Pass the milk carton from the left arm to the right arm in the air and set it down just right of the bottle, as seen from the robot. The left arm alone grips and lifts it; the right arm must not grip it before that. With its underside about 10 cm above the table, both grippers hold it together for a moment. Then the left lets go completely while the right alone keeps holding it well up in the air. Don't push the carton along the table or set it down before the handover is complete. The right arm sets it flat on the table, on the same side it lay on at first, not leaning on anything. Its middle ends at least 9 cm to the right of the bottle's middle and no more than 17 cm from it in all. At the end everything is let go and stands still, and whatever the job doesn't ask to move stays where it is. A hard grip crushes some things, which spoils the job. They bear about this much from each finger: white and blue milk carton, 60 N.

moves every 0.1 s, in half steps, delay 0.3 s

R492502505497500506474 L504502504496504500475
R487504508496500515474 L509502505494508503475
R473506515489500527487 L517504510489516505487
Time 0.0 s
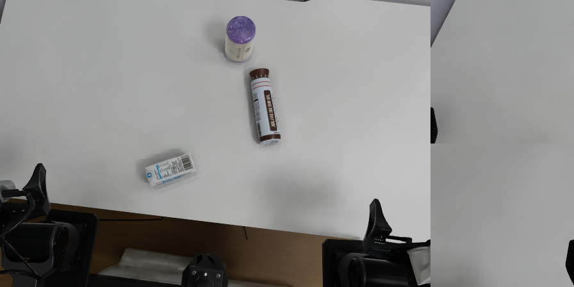C579 R578654252511557582599504484100 L414653267493557582600499508100

R464508520484502538500 L526506515485524506500
R451508526479504549500 L536508520481530506500
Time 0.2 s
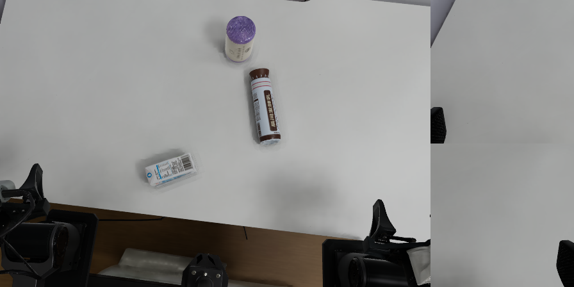C579 R577654252510557581599505485081 L414653267494557582600500508083

R445508528478506555500 L543506521479534506500
R441506529474508557500 L547506523479538506500
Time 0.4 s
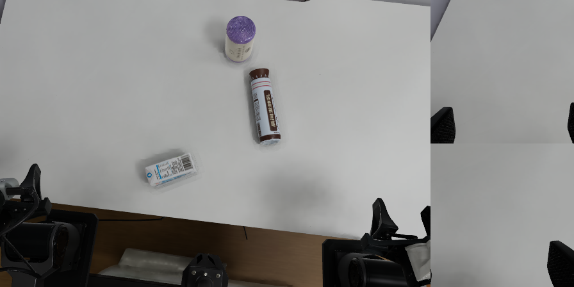C579 R575655253506561579598512484075 L415654268496560580600502504076

R439504531472512557500 L549504523481540506500
R439504529470514558500 L551506523481540506500
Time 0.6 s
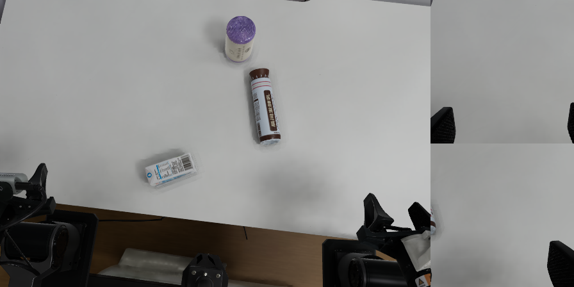C579 R571657255498566575595524482075 L418655269501565576600504496076

R441504529470516556500 L551506523483540506500
R443506527466518554500 L553506522483540506500
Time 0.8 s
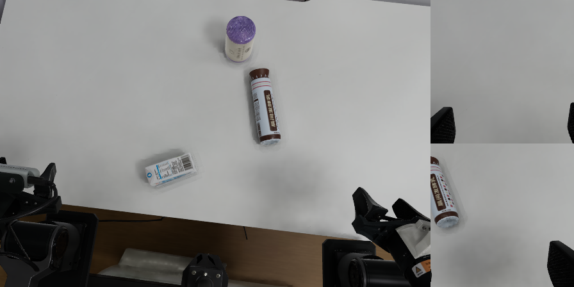C579 R566658257488571570590537477075 L421656271507571570599506485076

R442506525463520550500 L555508522482540504500
R442506525461522549500 L557510520482540504500
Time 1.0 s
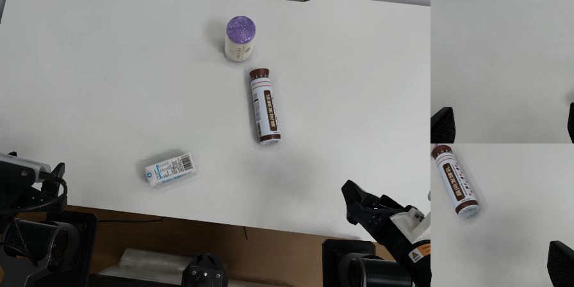C579 R561659259479574564582549471075 L425658272512575564596507474076

R445504526461524547500 L557512520482540502500
R449506526458524543500 L558514518484540502500
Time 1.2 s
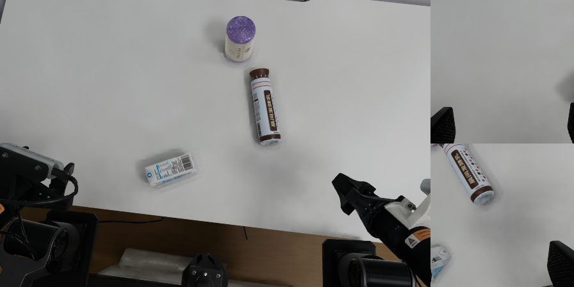C579 R557660261471577557573557461075 L429659273517580558592507463076

R444506524458524543500 L558516516484540502500
R444508524456526541500 L560518513484538500500
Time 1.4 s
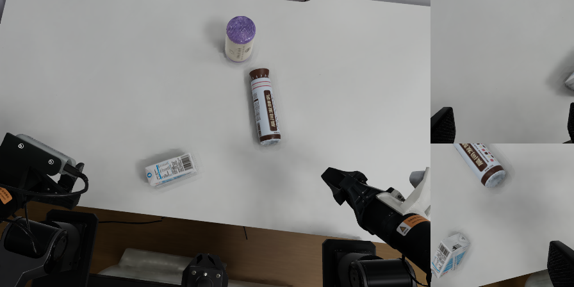C579 R552661262463578550562561450075 L433661274522583551588506452076

R444508524456528539500 L562522511484540500500
R446508524454528537500 L563526509484540498500
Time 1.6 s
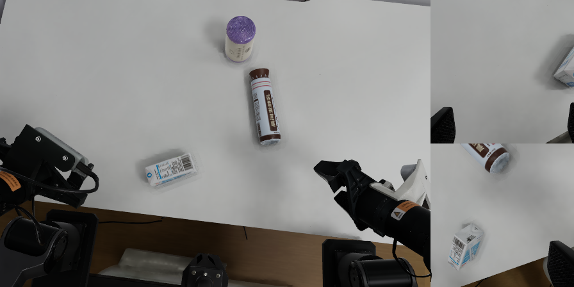C579 R548661264457579543551561439075 L437663275526586543581504442076

R448510524454530535500 L565528507484540498500
R448512524451530534500 L567532505484540498500
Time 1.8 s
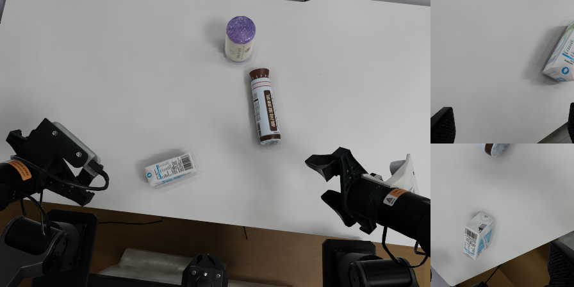C579 R543663266451579536539557428075 L441665276529589535575501434076

R448514524449530532500 L569536502484540498500
R448516524449530528500 L570546498482540498500
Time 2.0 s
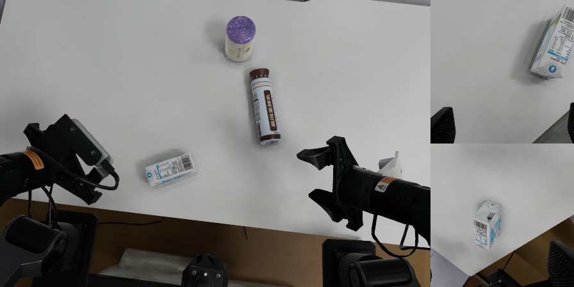C579 R539664267446578530528551418075 L446668276533591526567498426076

R448516522449532526500 L572556494482540498500
R454518521450530522500 L563560491486534498500
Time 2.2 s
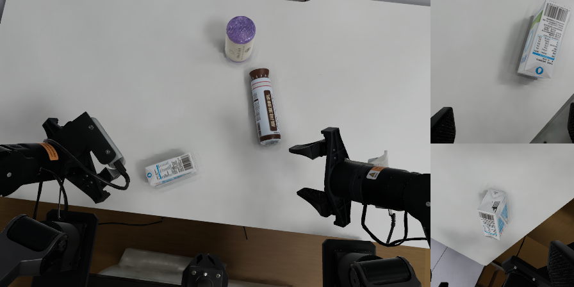C579 R535665269441577524517541410075 L451671276535592517558494419076

R458516519454528519500 L553562490490526497500
R467512514466522516500 L537552492494516497500
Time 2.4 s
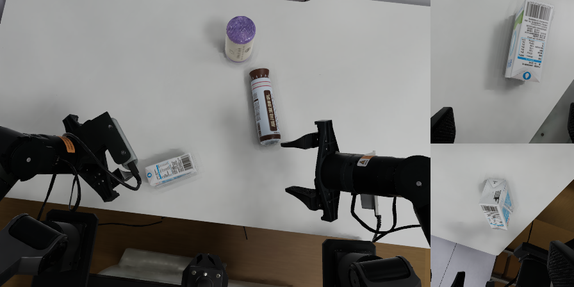C579 R532666270438576519509531405075 L454674276536593510551490414076

R473510511473516511500 L525544493494508499500
R485506508485510508500 L514526496
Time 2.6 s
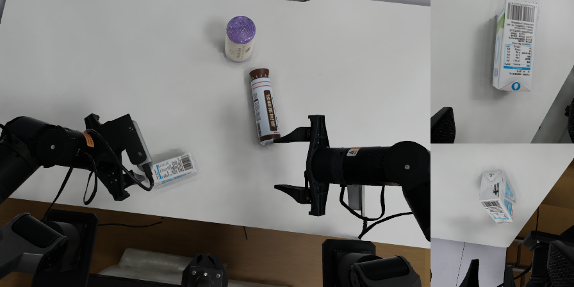C579 R527669272434574512497514401075 L461681275536593500539484409076

R490502503491504505500 L508514497
R494500501 L506506497
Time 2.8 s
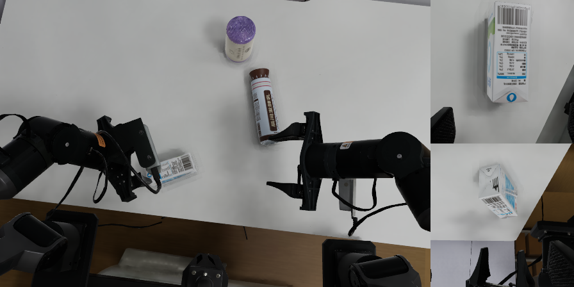C579 R525670273432573510490504401075 L463685274536593496535483408076

L506504495
L506504495
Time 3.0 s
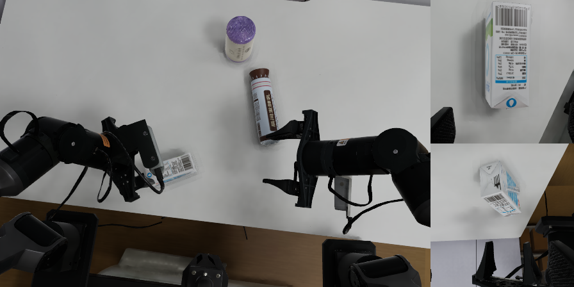C579 R524670274431572509487501401075 L464687274536593496535482408076

L506504495
L504502498
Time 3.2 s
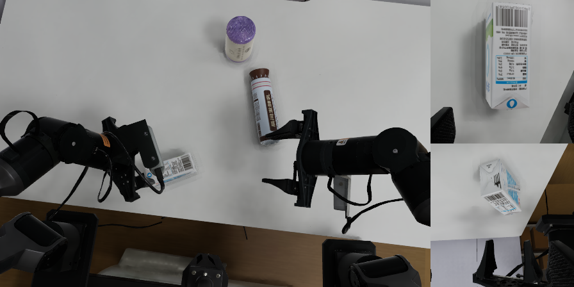C579 R524670274431572509487500401075 L464687274536593496534482408076

hold
hold
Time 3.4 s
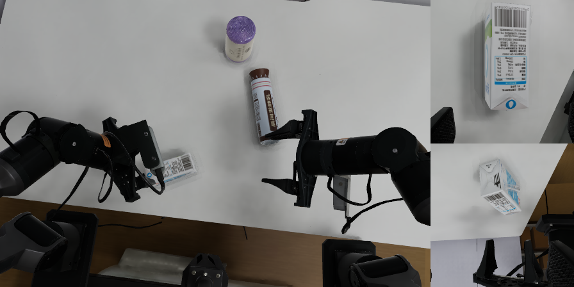C579 R524670274431571509487500401075 L464687274536593495534482408076

hold
hold
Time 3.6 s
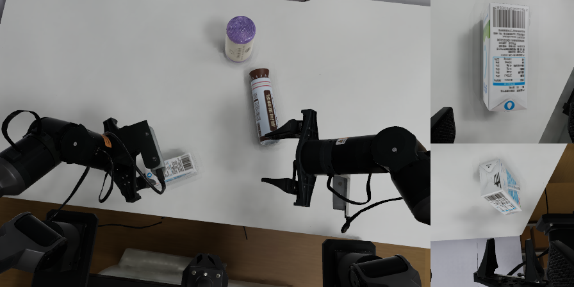C579 R523671274430571509487500401075 L464687273536593495534481408076

L506514499502502498500
L512526499
L520550498502502496500
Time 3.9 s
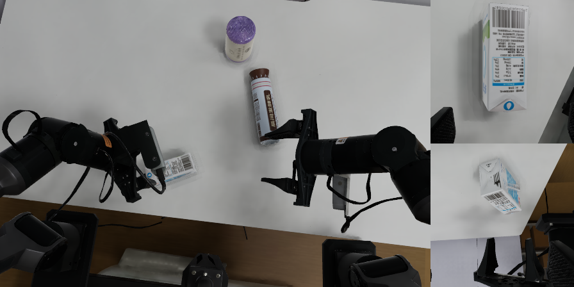C579 R523670274430571509487499401075 L464687273536593495534481408076

L524568497504504496500
L522578498505504493500
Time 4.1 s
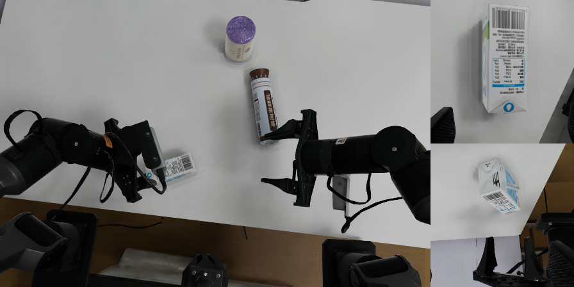C579 R523670274430571508487499401075 L465689273537593495534481408076

L518582498505504493500
L512570501506502495500
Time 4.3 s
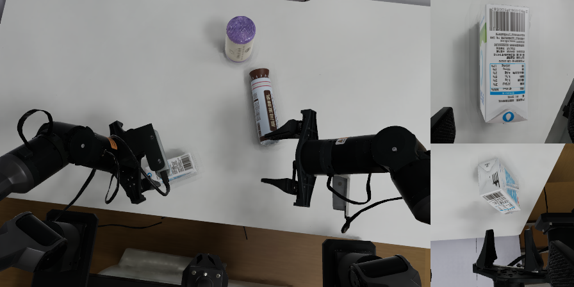C579 R523670274430571508487499401075 L467693273538593494534481408076

L508556501
L506540501
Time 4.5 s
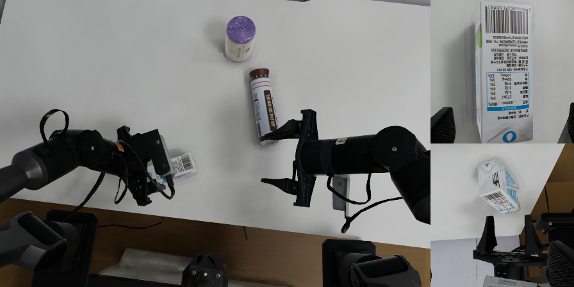C579 R523670274430571508487499401075 L468698272538592494533481407076

L504530500
L502520498
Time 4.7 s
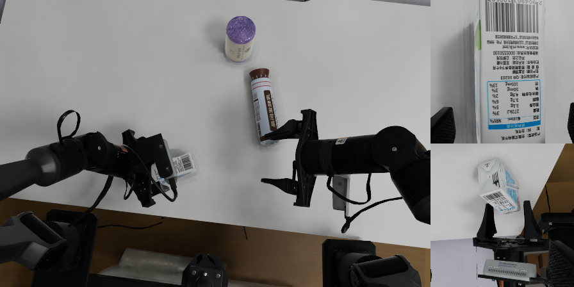C579 R523670274430571508487499401075 L469706272540592496532481407076

L502514498
L500506498
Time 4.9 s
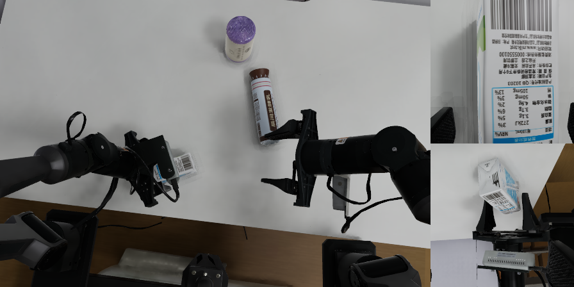C579 R523670274430571508487499401075 L470709272540592497533482407076

hold
hold
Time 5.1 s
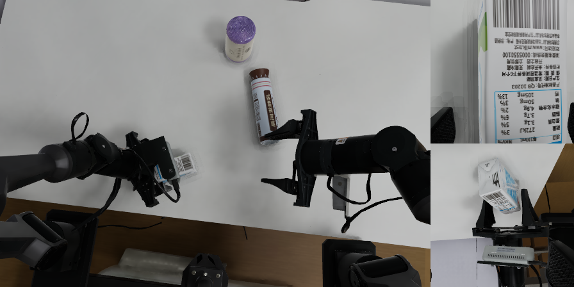C579 R523670274430571508487499401075 L470711272540592497533483407076

hold
L500500496
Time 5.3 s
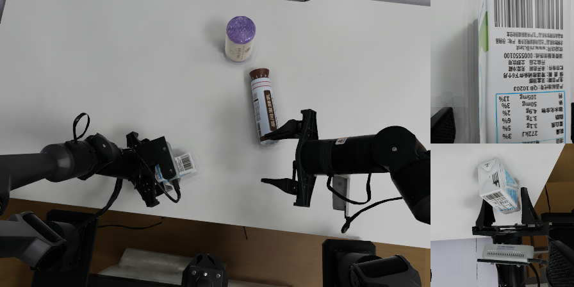C579 R523670274430571508487499401075 L470711273540592497533483407076

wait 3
L500500498498502500494
L500500498498502500494
L500500498498502500488
L502500500500500498488
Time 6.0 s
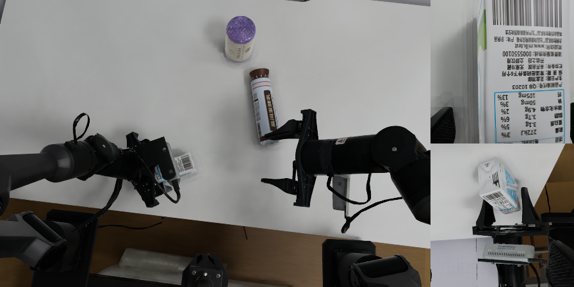C579 R523670274430571508487499401075 L470712272540592497532483407074

L502498502500500498488
L502498502500500500488
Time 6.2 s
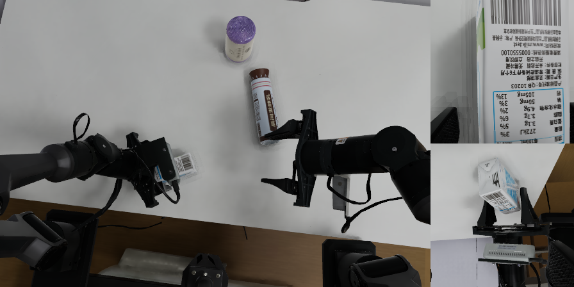C579 R523670274430571508487499401075 L470712272540592497531483407068

L500500500500498500488
L500500502500498500488
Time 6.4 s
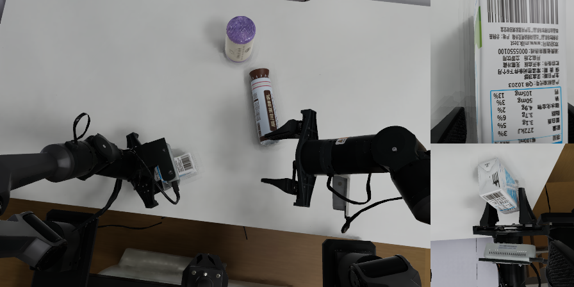C579 R523670274430571508487499401075 L470712272540592496531483407059

L500488502500500500488
L502478502500500500488
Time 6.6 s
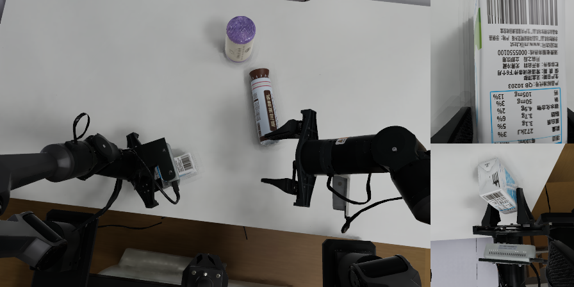C579 R523670274430571508487499401075 L470712272540592496531482407052

L504452500500502500488
L506430499502504498488
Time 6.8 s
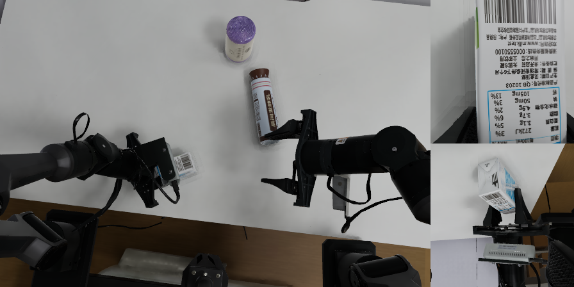C579 R523670274430571508487499401075 L470712272540592496532482407044

L519402506510520497494
L529386511516536498494
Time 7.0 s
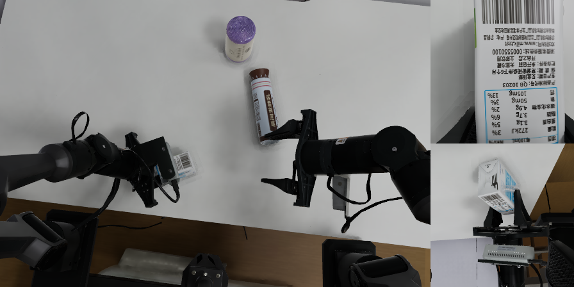C579 R523670274430571508487499401075 L469710272539592496532482407041

L554392518520546502494
L575404524522550502504
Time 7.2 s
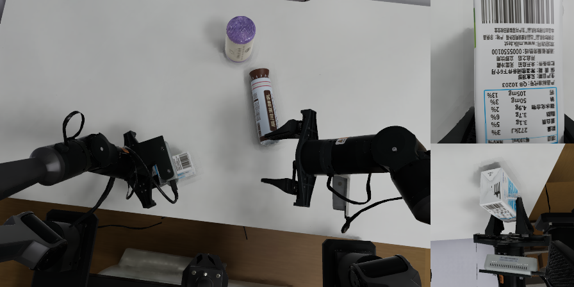C579 R523670274430571508487499401075 L469705272539592495530482406040

L586432529520544500500
L590456528518538500500
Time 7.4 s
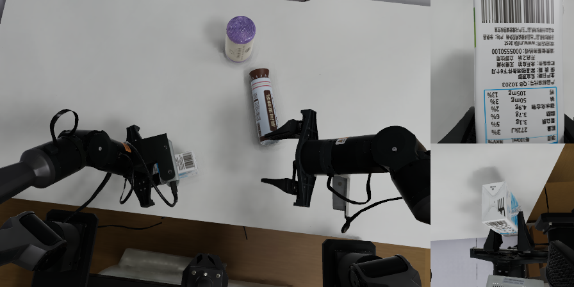C579 R523670274430571508487499401075 L472697272539592493520485403040

L573478522514530498500
L559486520512522497500
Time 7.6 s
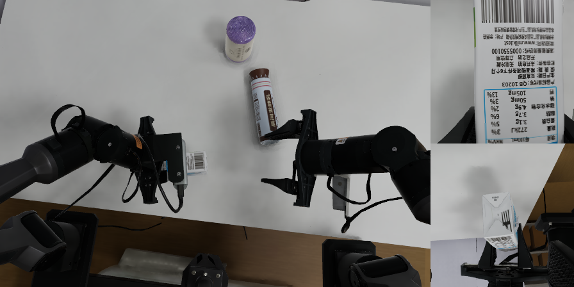C579 R523670274430571508487499401075 L476691273537593493508489401040

L536488514508512497500
L523486509508506495500
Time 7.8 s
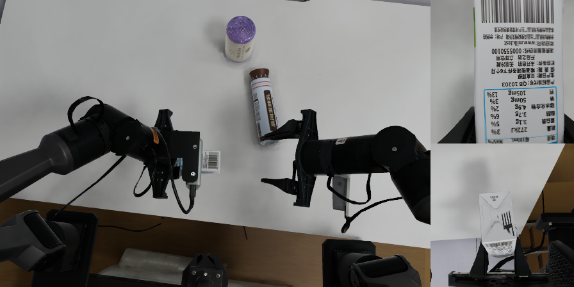C579 R523670274430571508487499401075 L485688276535593491494493400040

L517486506506504495500
L515486504506502495500
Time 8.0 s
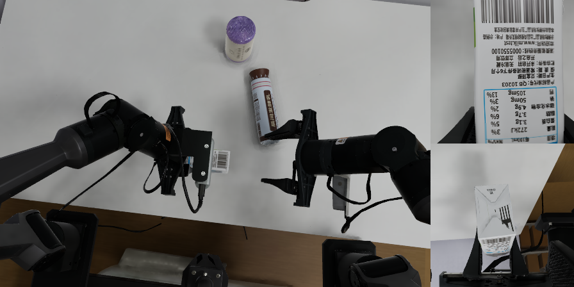C579 R523670274430571508487499401075 L488688277534594491490494401040

L513486507506502495500
L513484507505500493500
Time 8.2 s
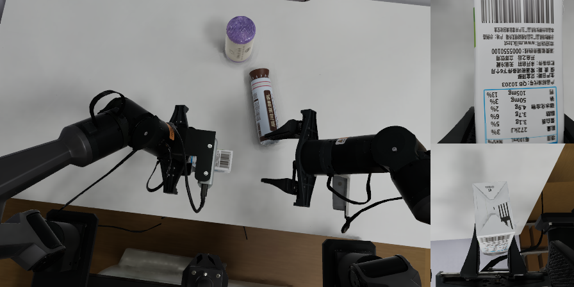C579 R523670274430571508487499401075 L489688277534594491488495401040

L513486507505500493500
L509490505504500496500
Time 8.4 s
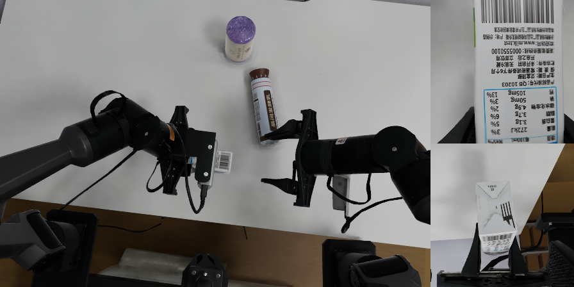C579 R523670274430571508487499401075 L489688277533594491487495401040

L509490505
L507492505
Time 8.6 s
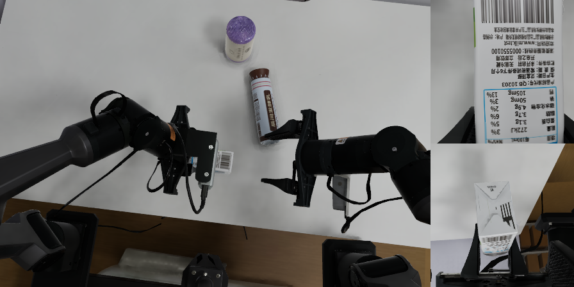C579 R523670274430571508487499401075 L489688277533594491486495401040

L504494504
L502496502
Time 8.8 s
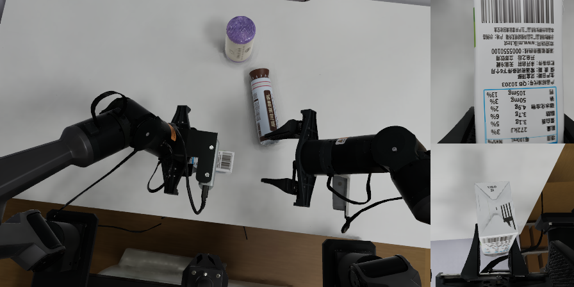C579 R523670274430571508487499401075 L490687277534594491486496401040

hold
hold
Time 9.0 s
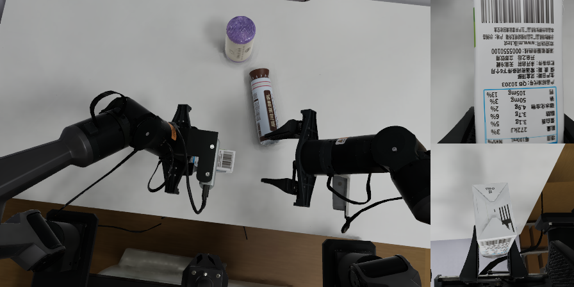C579 R523670274430571508487499401075 L490687277534594492486496401040

hold
hold
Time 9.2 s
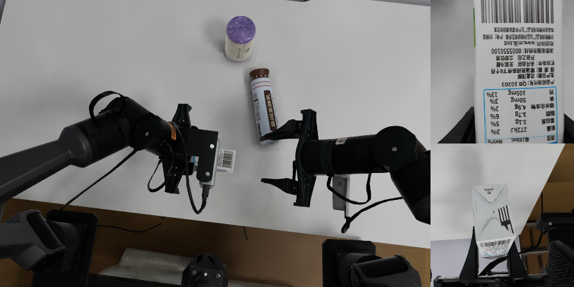C579 R523670274430571508487499401075 L490686277535593492486497401040

R488508499502502500500
R475516497504502498500
R454534499508504497500
R442550500510506497500
R435560509512508497500
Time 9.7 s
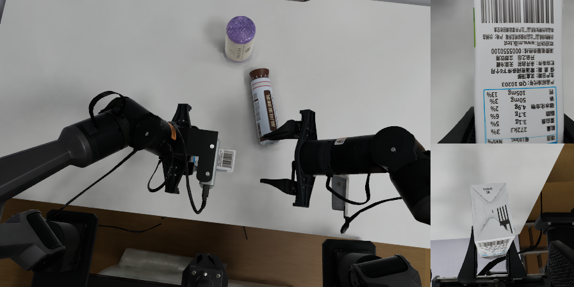C579 R522670274430571508488499401075 L490686277535593492486497401040

R433562515512510497500
R446552518512506497500
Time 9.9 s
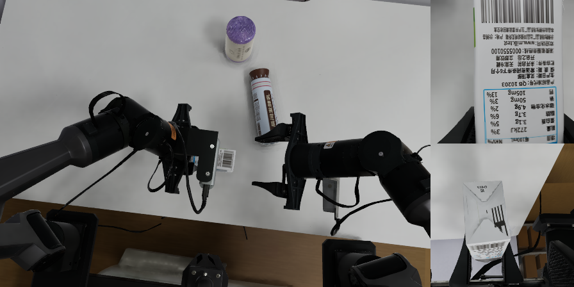C579 R518673273430571509488501401075 L490686277535593492486497401040

R455544515508504497500
R471532511
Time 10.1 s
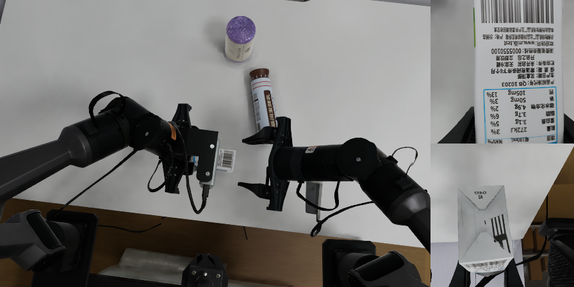C579 R513676273431571511486502401075 L490686277535593492486497401040

R479526508
R487516508
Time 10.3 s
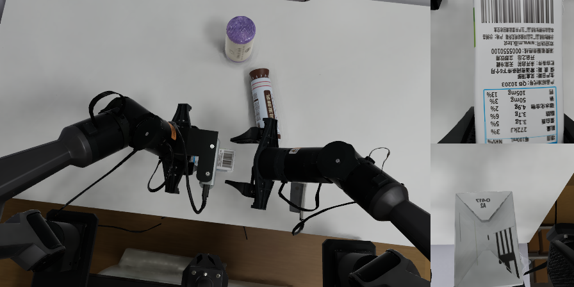C579 R508681274431571515484505401075 L490686277535593492486497401040

R491510509
R495504509
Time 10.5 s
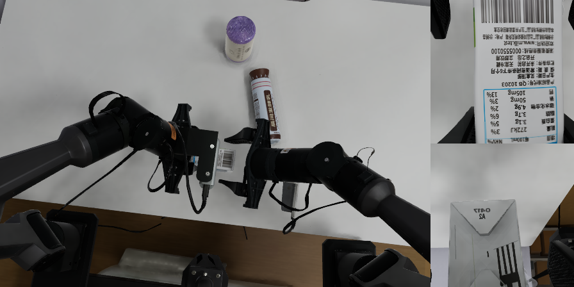C579 R504685275432572515483505402075 L490686277535593492486497401040

R499502506
R501500506
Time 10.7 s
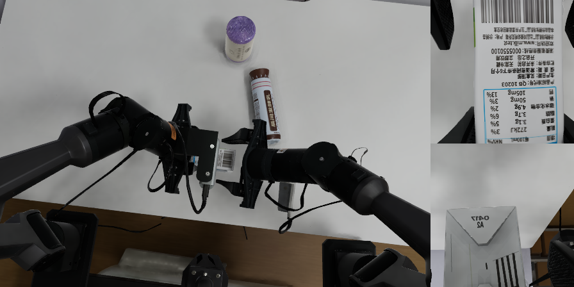C579 R503686275432572515483505402075 L490686277535593492486497401040

R500500504
R500500504
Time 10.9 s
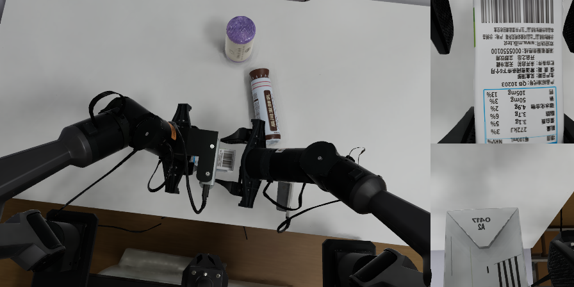C579 R503686275432572515483505402075 L490686277535593492486497401040

R500500504
R500500504
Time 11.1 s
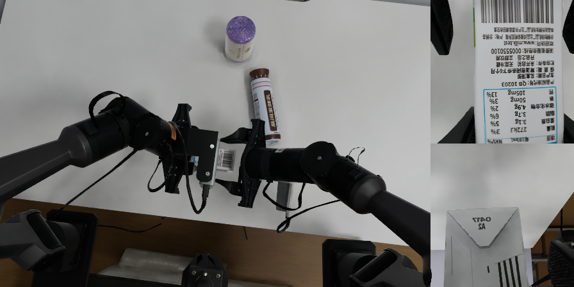C579 R503686276432572516483505402075 L490686277535593492486497401040

hold
hold
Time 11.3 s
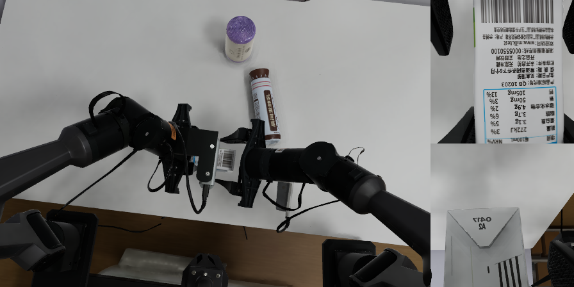C579 R503686276432572516483506402075 L490686277535593492486497401040

hold
hold
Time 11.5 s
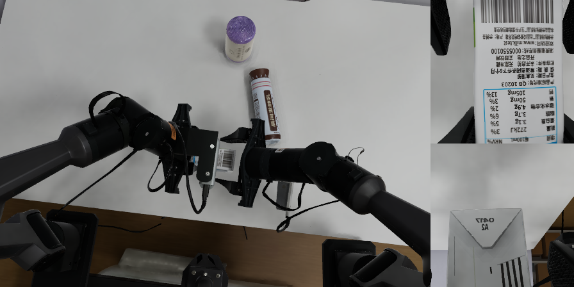C579 R503687276433572516483507402075 L490686277535593492486497401040

R500500500500500500494
R500500500500500500494
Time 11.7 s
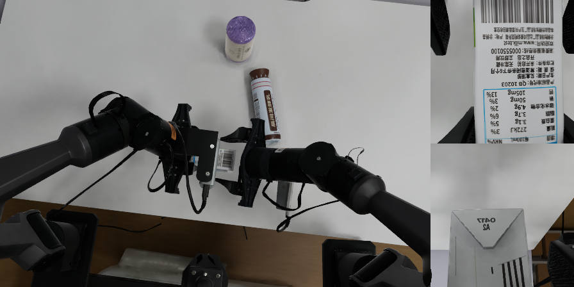C579 R503687276433572517483507402075 L490686277535593492486497401040

R500500500500500500488
R500500500500500500488
R500500500500500500488
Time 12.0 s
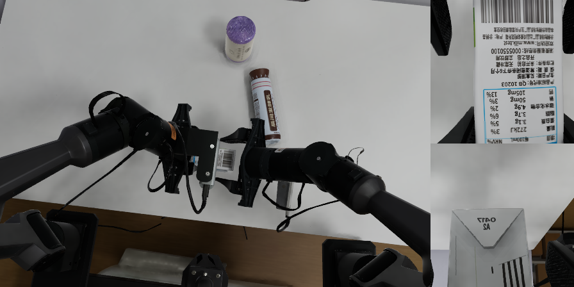C579 R503687276433572517483507402072 L490686277535593492486497401040

R500500500500500500488
R500500500500500500488
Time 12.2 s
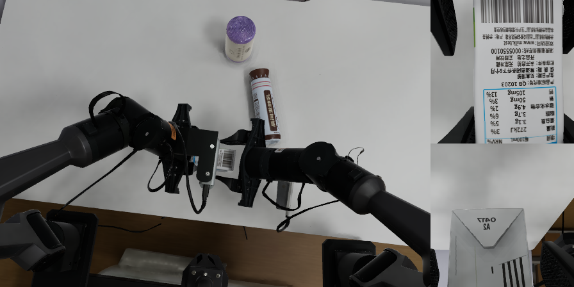C579 R503687276433572517483507402062 L490686277535593492486497401040

R500500500500500500488
R500500500500500500488
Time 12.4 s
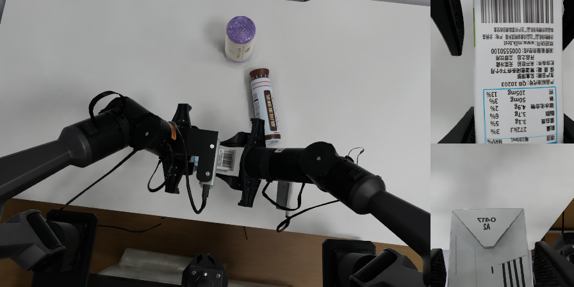C579 R503687276433572517483507402054 L490686277535593492486497401040

R500500500500500500488
R500500500500500500488
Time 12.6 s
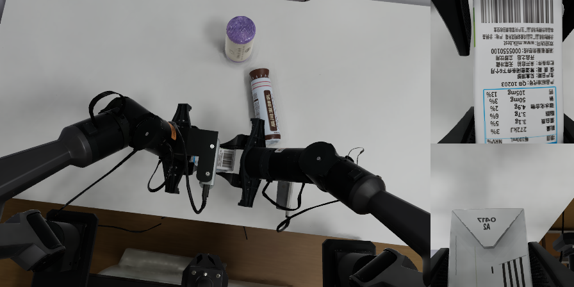C579 R503687276433572517483507402044 L490686277535593492486497401040

R500500500500500500488
R500500500500500500494
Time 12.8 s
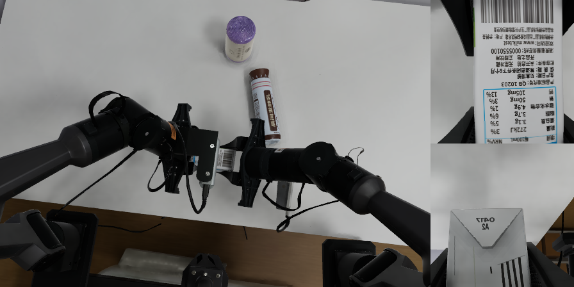C579 R503687276433572517483507402039 L490686278535593492486497401040

R500500500500500500494
R500500500500500500494 L500500500500500500535
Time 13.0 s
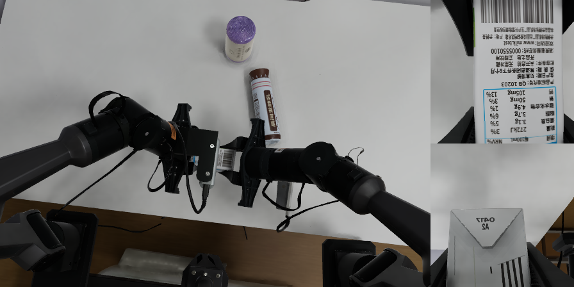C579 R503687276433572517483507402038 L490686278535593492486497401040

R500500500500500500504 L500500500500500500535
L496500498500500500523
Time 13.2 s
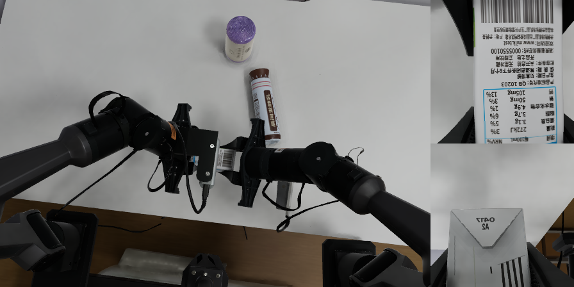C579 R503687276433572517483507402038 L490686278535593492486497401040

R500494500 L490500497498500502505
R500496498 L484486500
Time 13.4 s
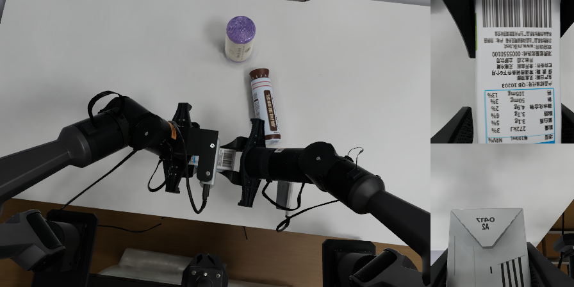C579 R503687276433572517483507402038 L491685278536593493486498401061

R500496498 L478474498
R517494506500504502500 L466450502
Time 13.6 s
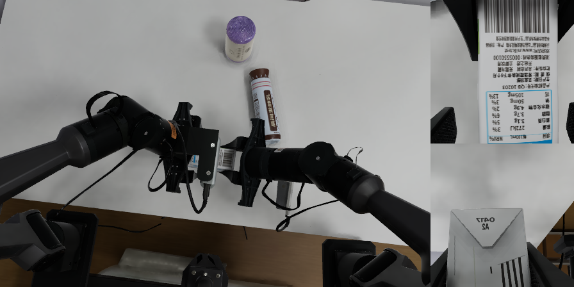C579 R503687276433572517483507402038 L491685278537593493487498401074

R534494512498506502500 L456434503497500506500
R565492523498514502500 L456436503499500506500
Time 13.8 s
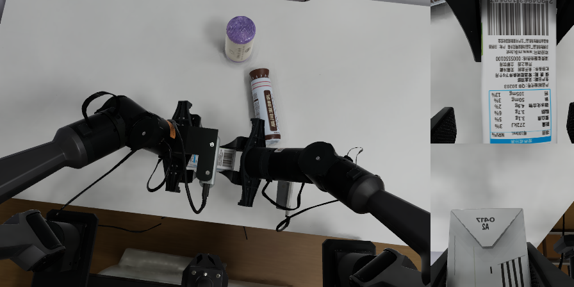C579 R503687276433572517483507402038 L491683278538592494487499401074

R588490532496518502500 L458446503499500508500
R615488540496522502500 L464464502497500508500
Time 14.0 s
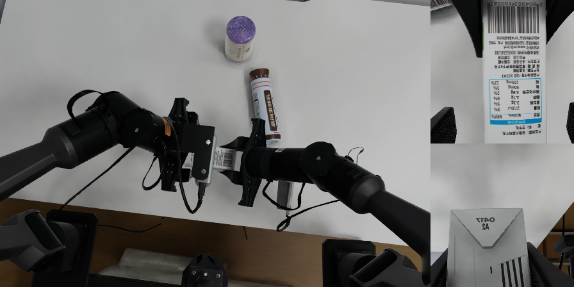C579 R504687277433572517482507402038 L490677278539592494486499401074

R630488546496526502500 L470476501497498508500
R638490547496526502500 L476492501497498506500
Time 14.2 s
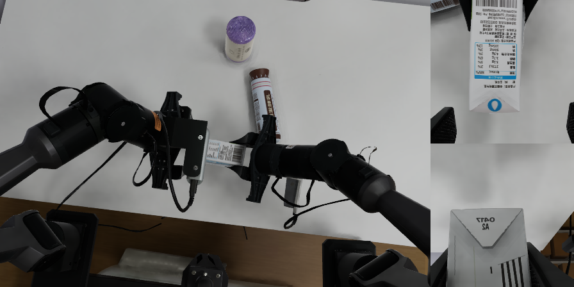C579 R509687279434572520477506403038 L487671279539592494486499401074

R640492545496526502500 L482502502497498506500
R638492545494526505500 L484508502497500506500
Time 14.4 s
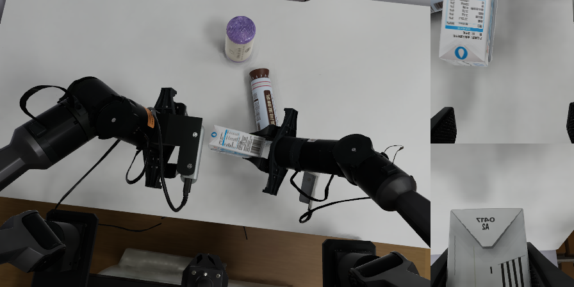C579 R516686282435572523472505404038 L486667279539592494486499401074

R636492549496526504500 L486510502499500506500
R632516550494528505500 L488510501499500506500
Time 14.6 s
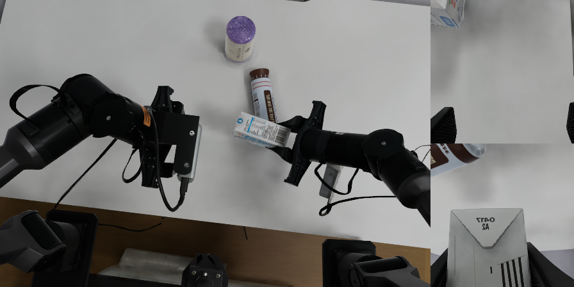C579 R532685288437572529461503408038 L485665279538592493486499401074

R628538548494528505500 L488510501499500506500
R588570532496520504500 L490510501499500506500
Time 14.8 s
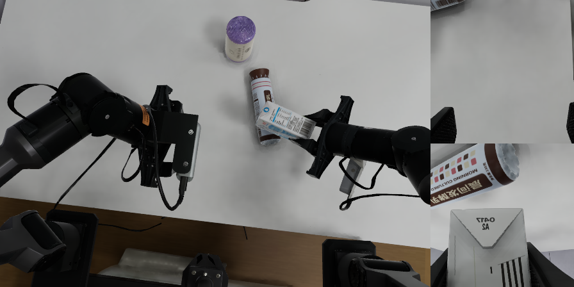C579 R544685292440572534453502412038 L484665279538592493486499401074

R553590520498512504500 L492508501
R519590512500506504500 L496508498
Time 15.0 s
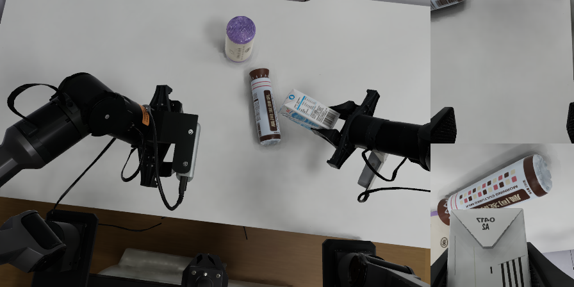C579 R555686297443572538445501416038 L484665279538592493486499401074

R506586503 L498506498
R502570500 L500504498
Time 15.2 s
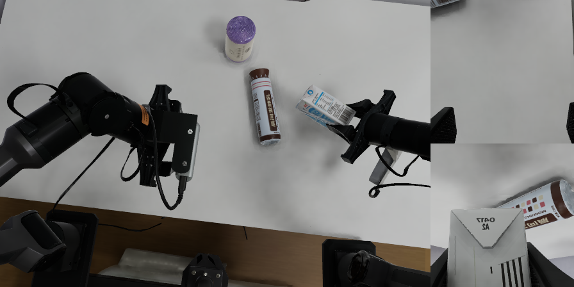C579 R562691299444573540441500419038 L484665279537593494486499401074

R500556498 L500504498
R498540498 L500504498
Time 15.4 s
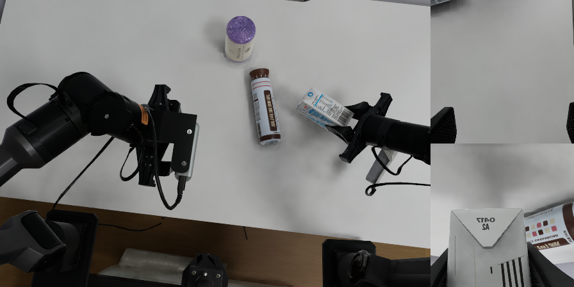C579 R564700300444572541440499420038 L483666279537593494486499401074

R498528496
R495520494
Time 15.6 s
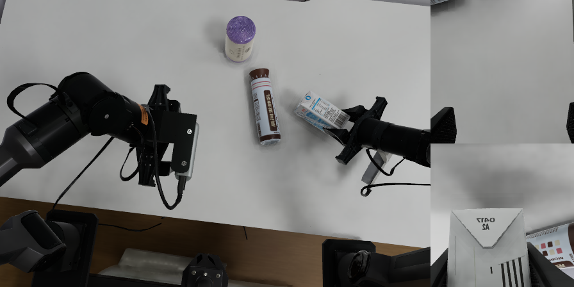C579 R565706300445572541440499420038 L483666279536593494486499401074

R495516494
R495510492
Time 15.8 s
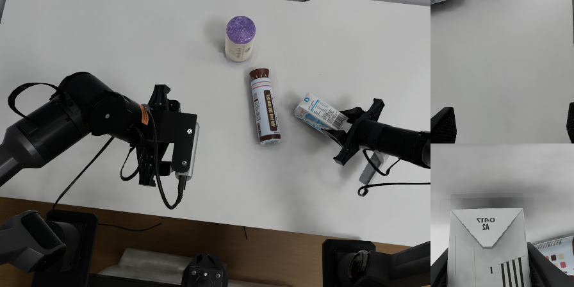C579 R565709301445572541440500420038 L483666279536593494486499401074

R495506492
R495502492
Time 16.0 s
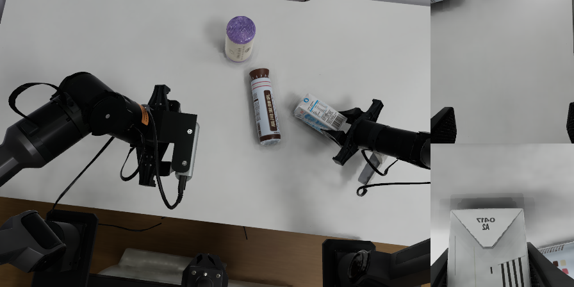C579 R565711301445572542440500420038 L483666279536593493487498401074

R495502492
R495502492
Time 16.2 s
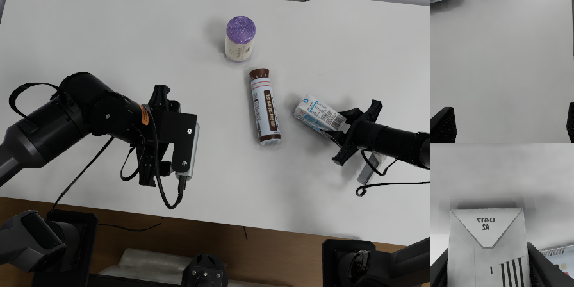C579 R565711301445572542440500420038 L483666279536593493487498401074

R493502495
R494500497
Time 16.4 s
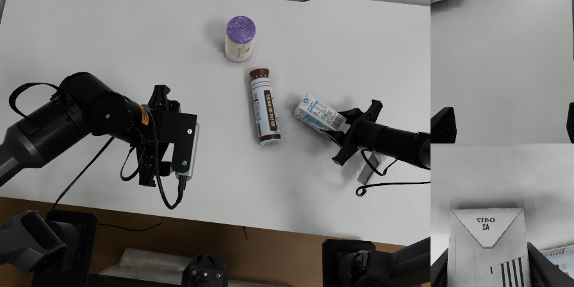C579 R565711301445572542440501420038 L483666279536593493487498401074

R496500496
R496500496
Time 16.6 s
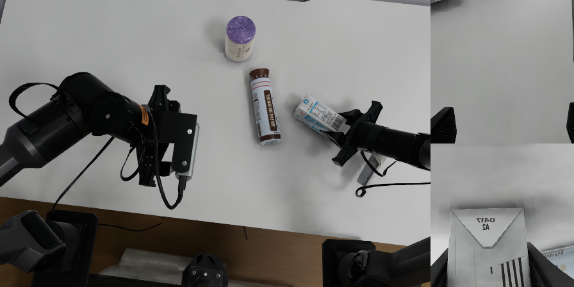C579 R565712300445573542439500421038 L483666279536593493487498401074

R496500496
hold
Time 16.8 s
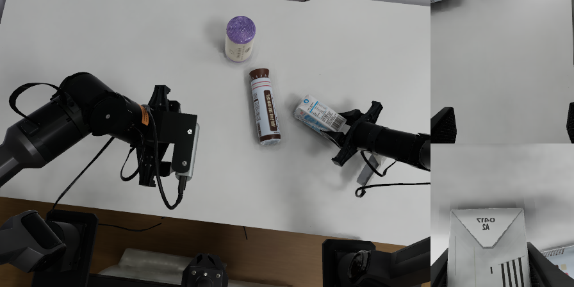C579 R565712300445572542439499421038 L483666279536593493486498401074

hold
hold
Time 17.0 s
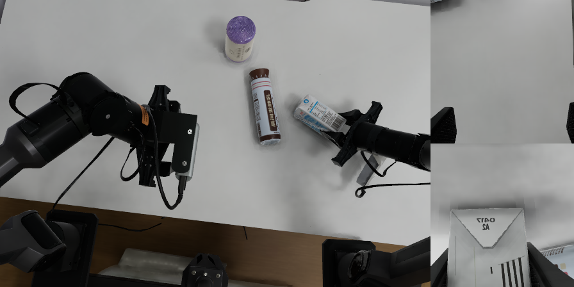C579 R565712300445572542439499421038 L483666279536593493486498401074

hold
R498500500500500500532
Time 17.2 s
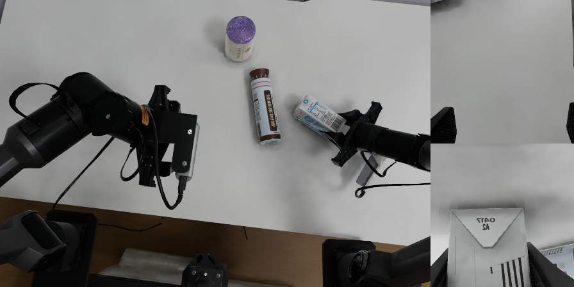C579 R565712300444572542439499421038 L483666279536593493486498401074

R500500500500500500532
R502502500500500498520
R504504500
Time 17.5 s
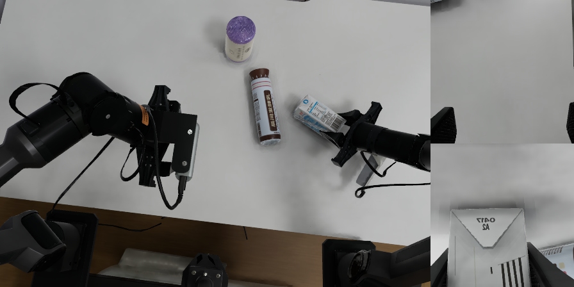C579 R565712300444572542439499421038 L483666279536593493486498401074

R513490492
R525476487
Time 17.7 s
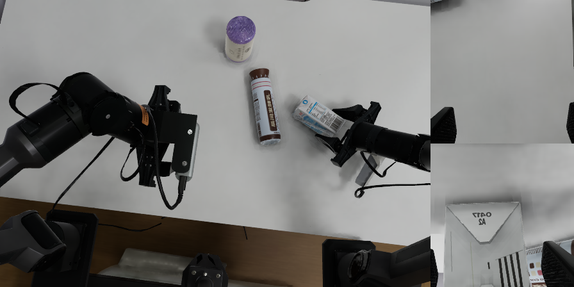C579 R564711300443571542439498421068 L483666279536593493486498401074

R534436480
R537402474
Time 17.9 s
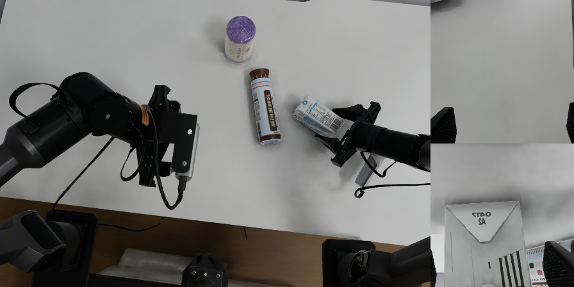C579 R564711300443571542439498421069 L483666279536593493486498401074

R526396477
R517404486
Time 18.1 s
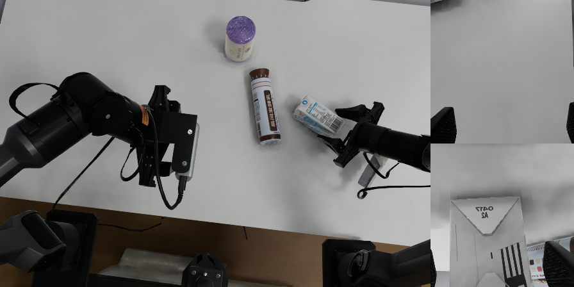C579 R565710300444571542439499421069 L483666279536593493486498401074

R511440495
R510470499
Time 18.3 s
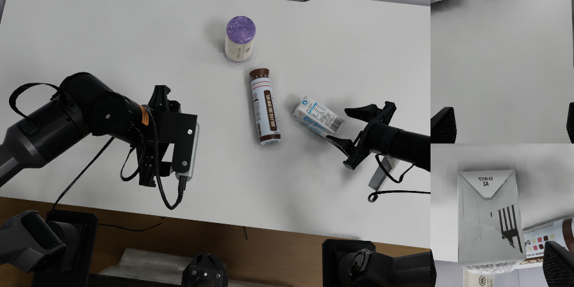C579 R568703298444571543439499421069 L483666279536593493486498401074

R508490501
R509494505
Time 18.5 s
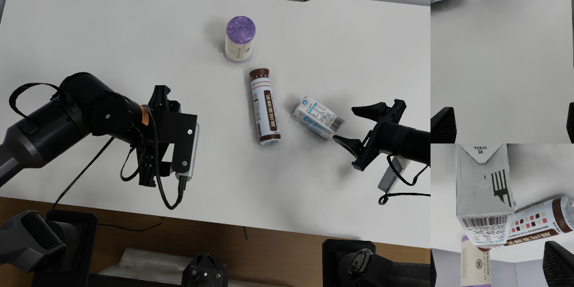C579 R569693296443571542439498421069 L483666279536593493486498401074

R509494505
R509494505
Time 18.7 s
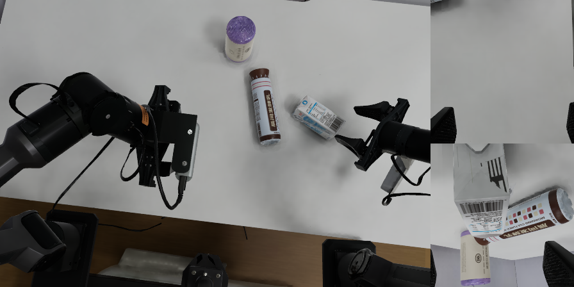C579 R569691295443571542439498421069 L483666279536593493486498401074

R509494505
R506496503
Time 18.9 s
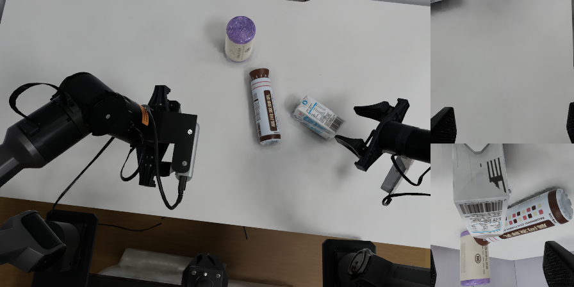C579 R569691295443571541439498421069 L483666279536593493486498401074

R504498502
hold
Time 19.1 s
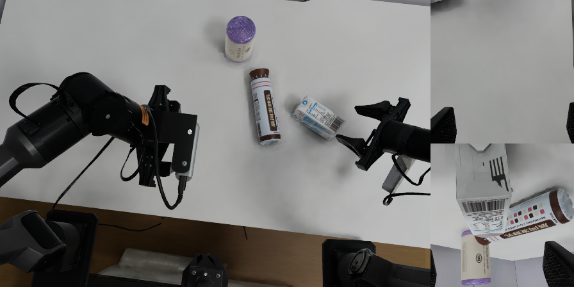C579 R569691296443571542439498421069 L483666279536593493486498401074

hold
hold
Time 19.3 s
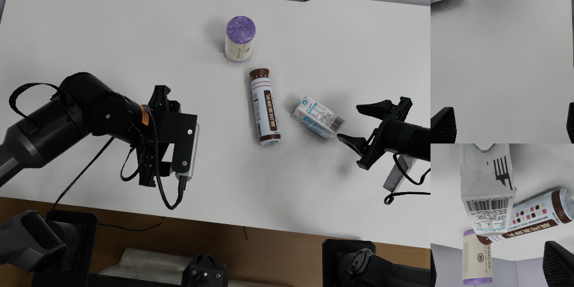C579 R570691296444571542439499421069 L483666279536593493486498401074

hold
hold
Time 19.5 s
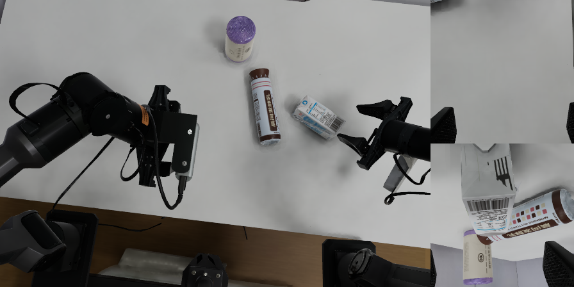C579 R570691296444571542439499421069 L483666279536593493486498401074

hold
hold
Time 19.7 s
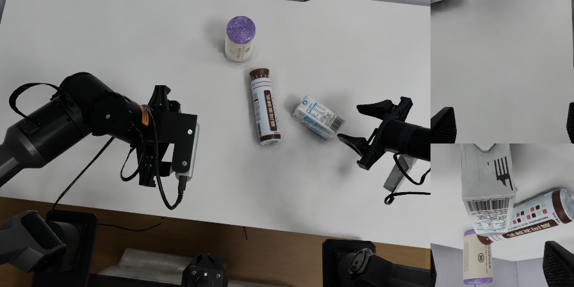C579 R570691296444571542439499421069 L483666279536593493486498401074

hold
hold
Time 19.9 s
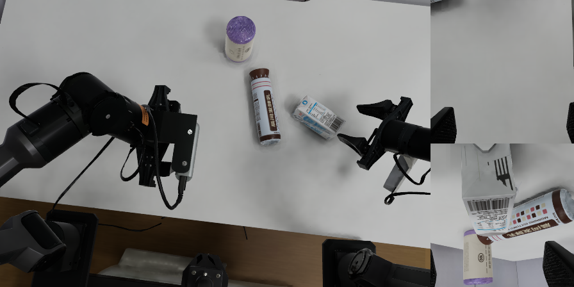C579 R570691296444571542439499421069 L483666279536593493486498401074

hold
hold
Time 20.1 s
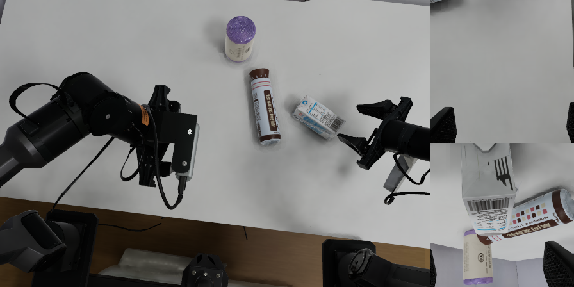C579 R570691296444571542439499421069 L483666279536593493486498401074

hold
hold
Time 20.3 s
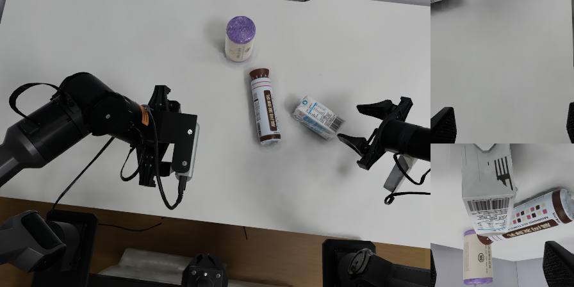C579 R570691296444571542439499421069 L483666279536593493486498401074

done
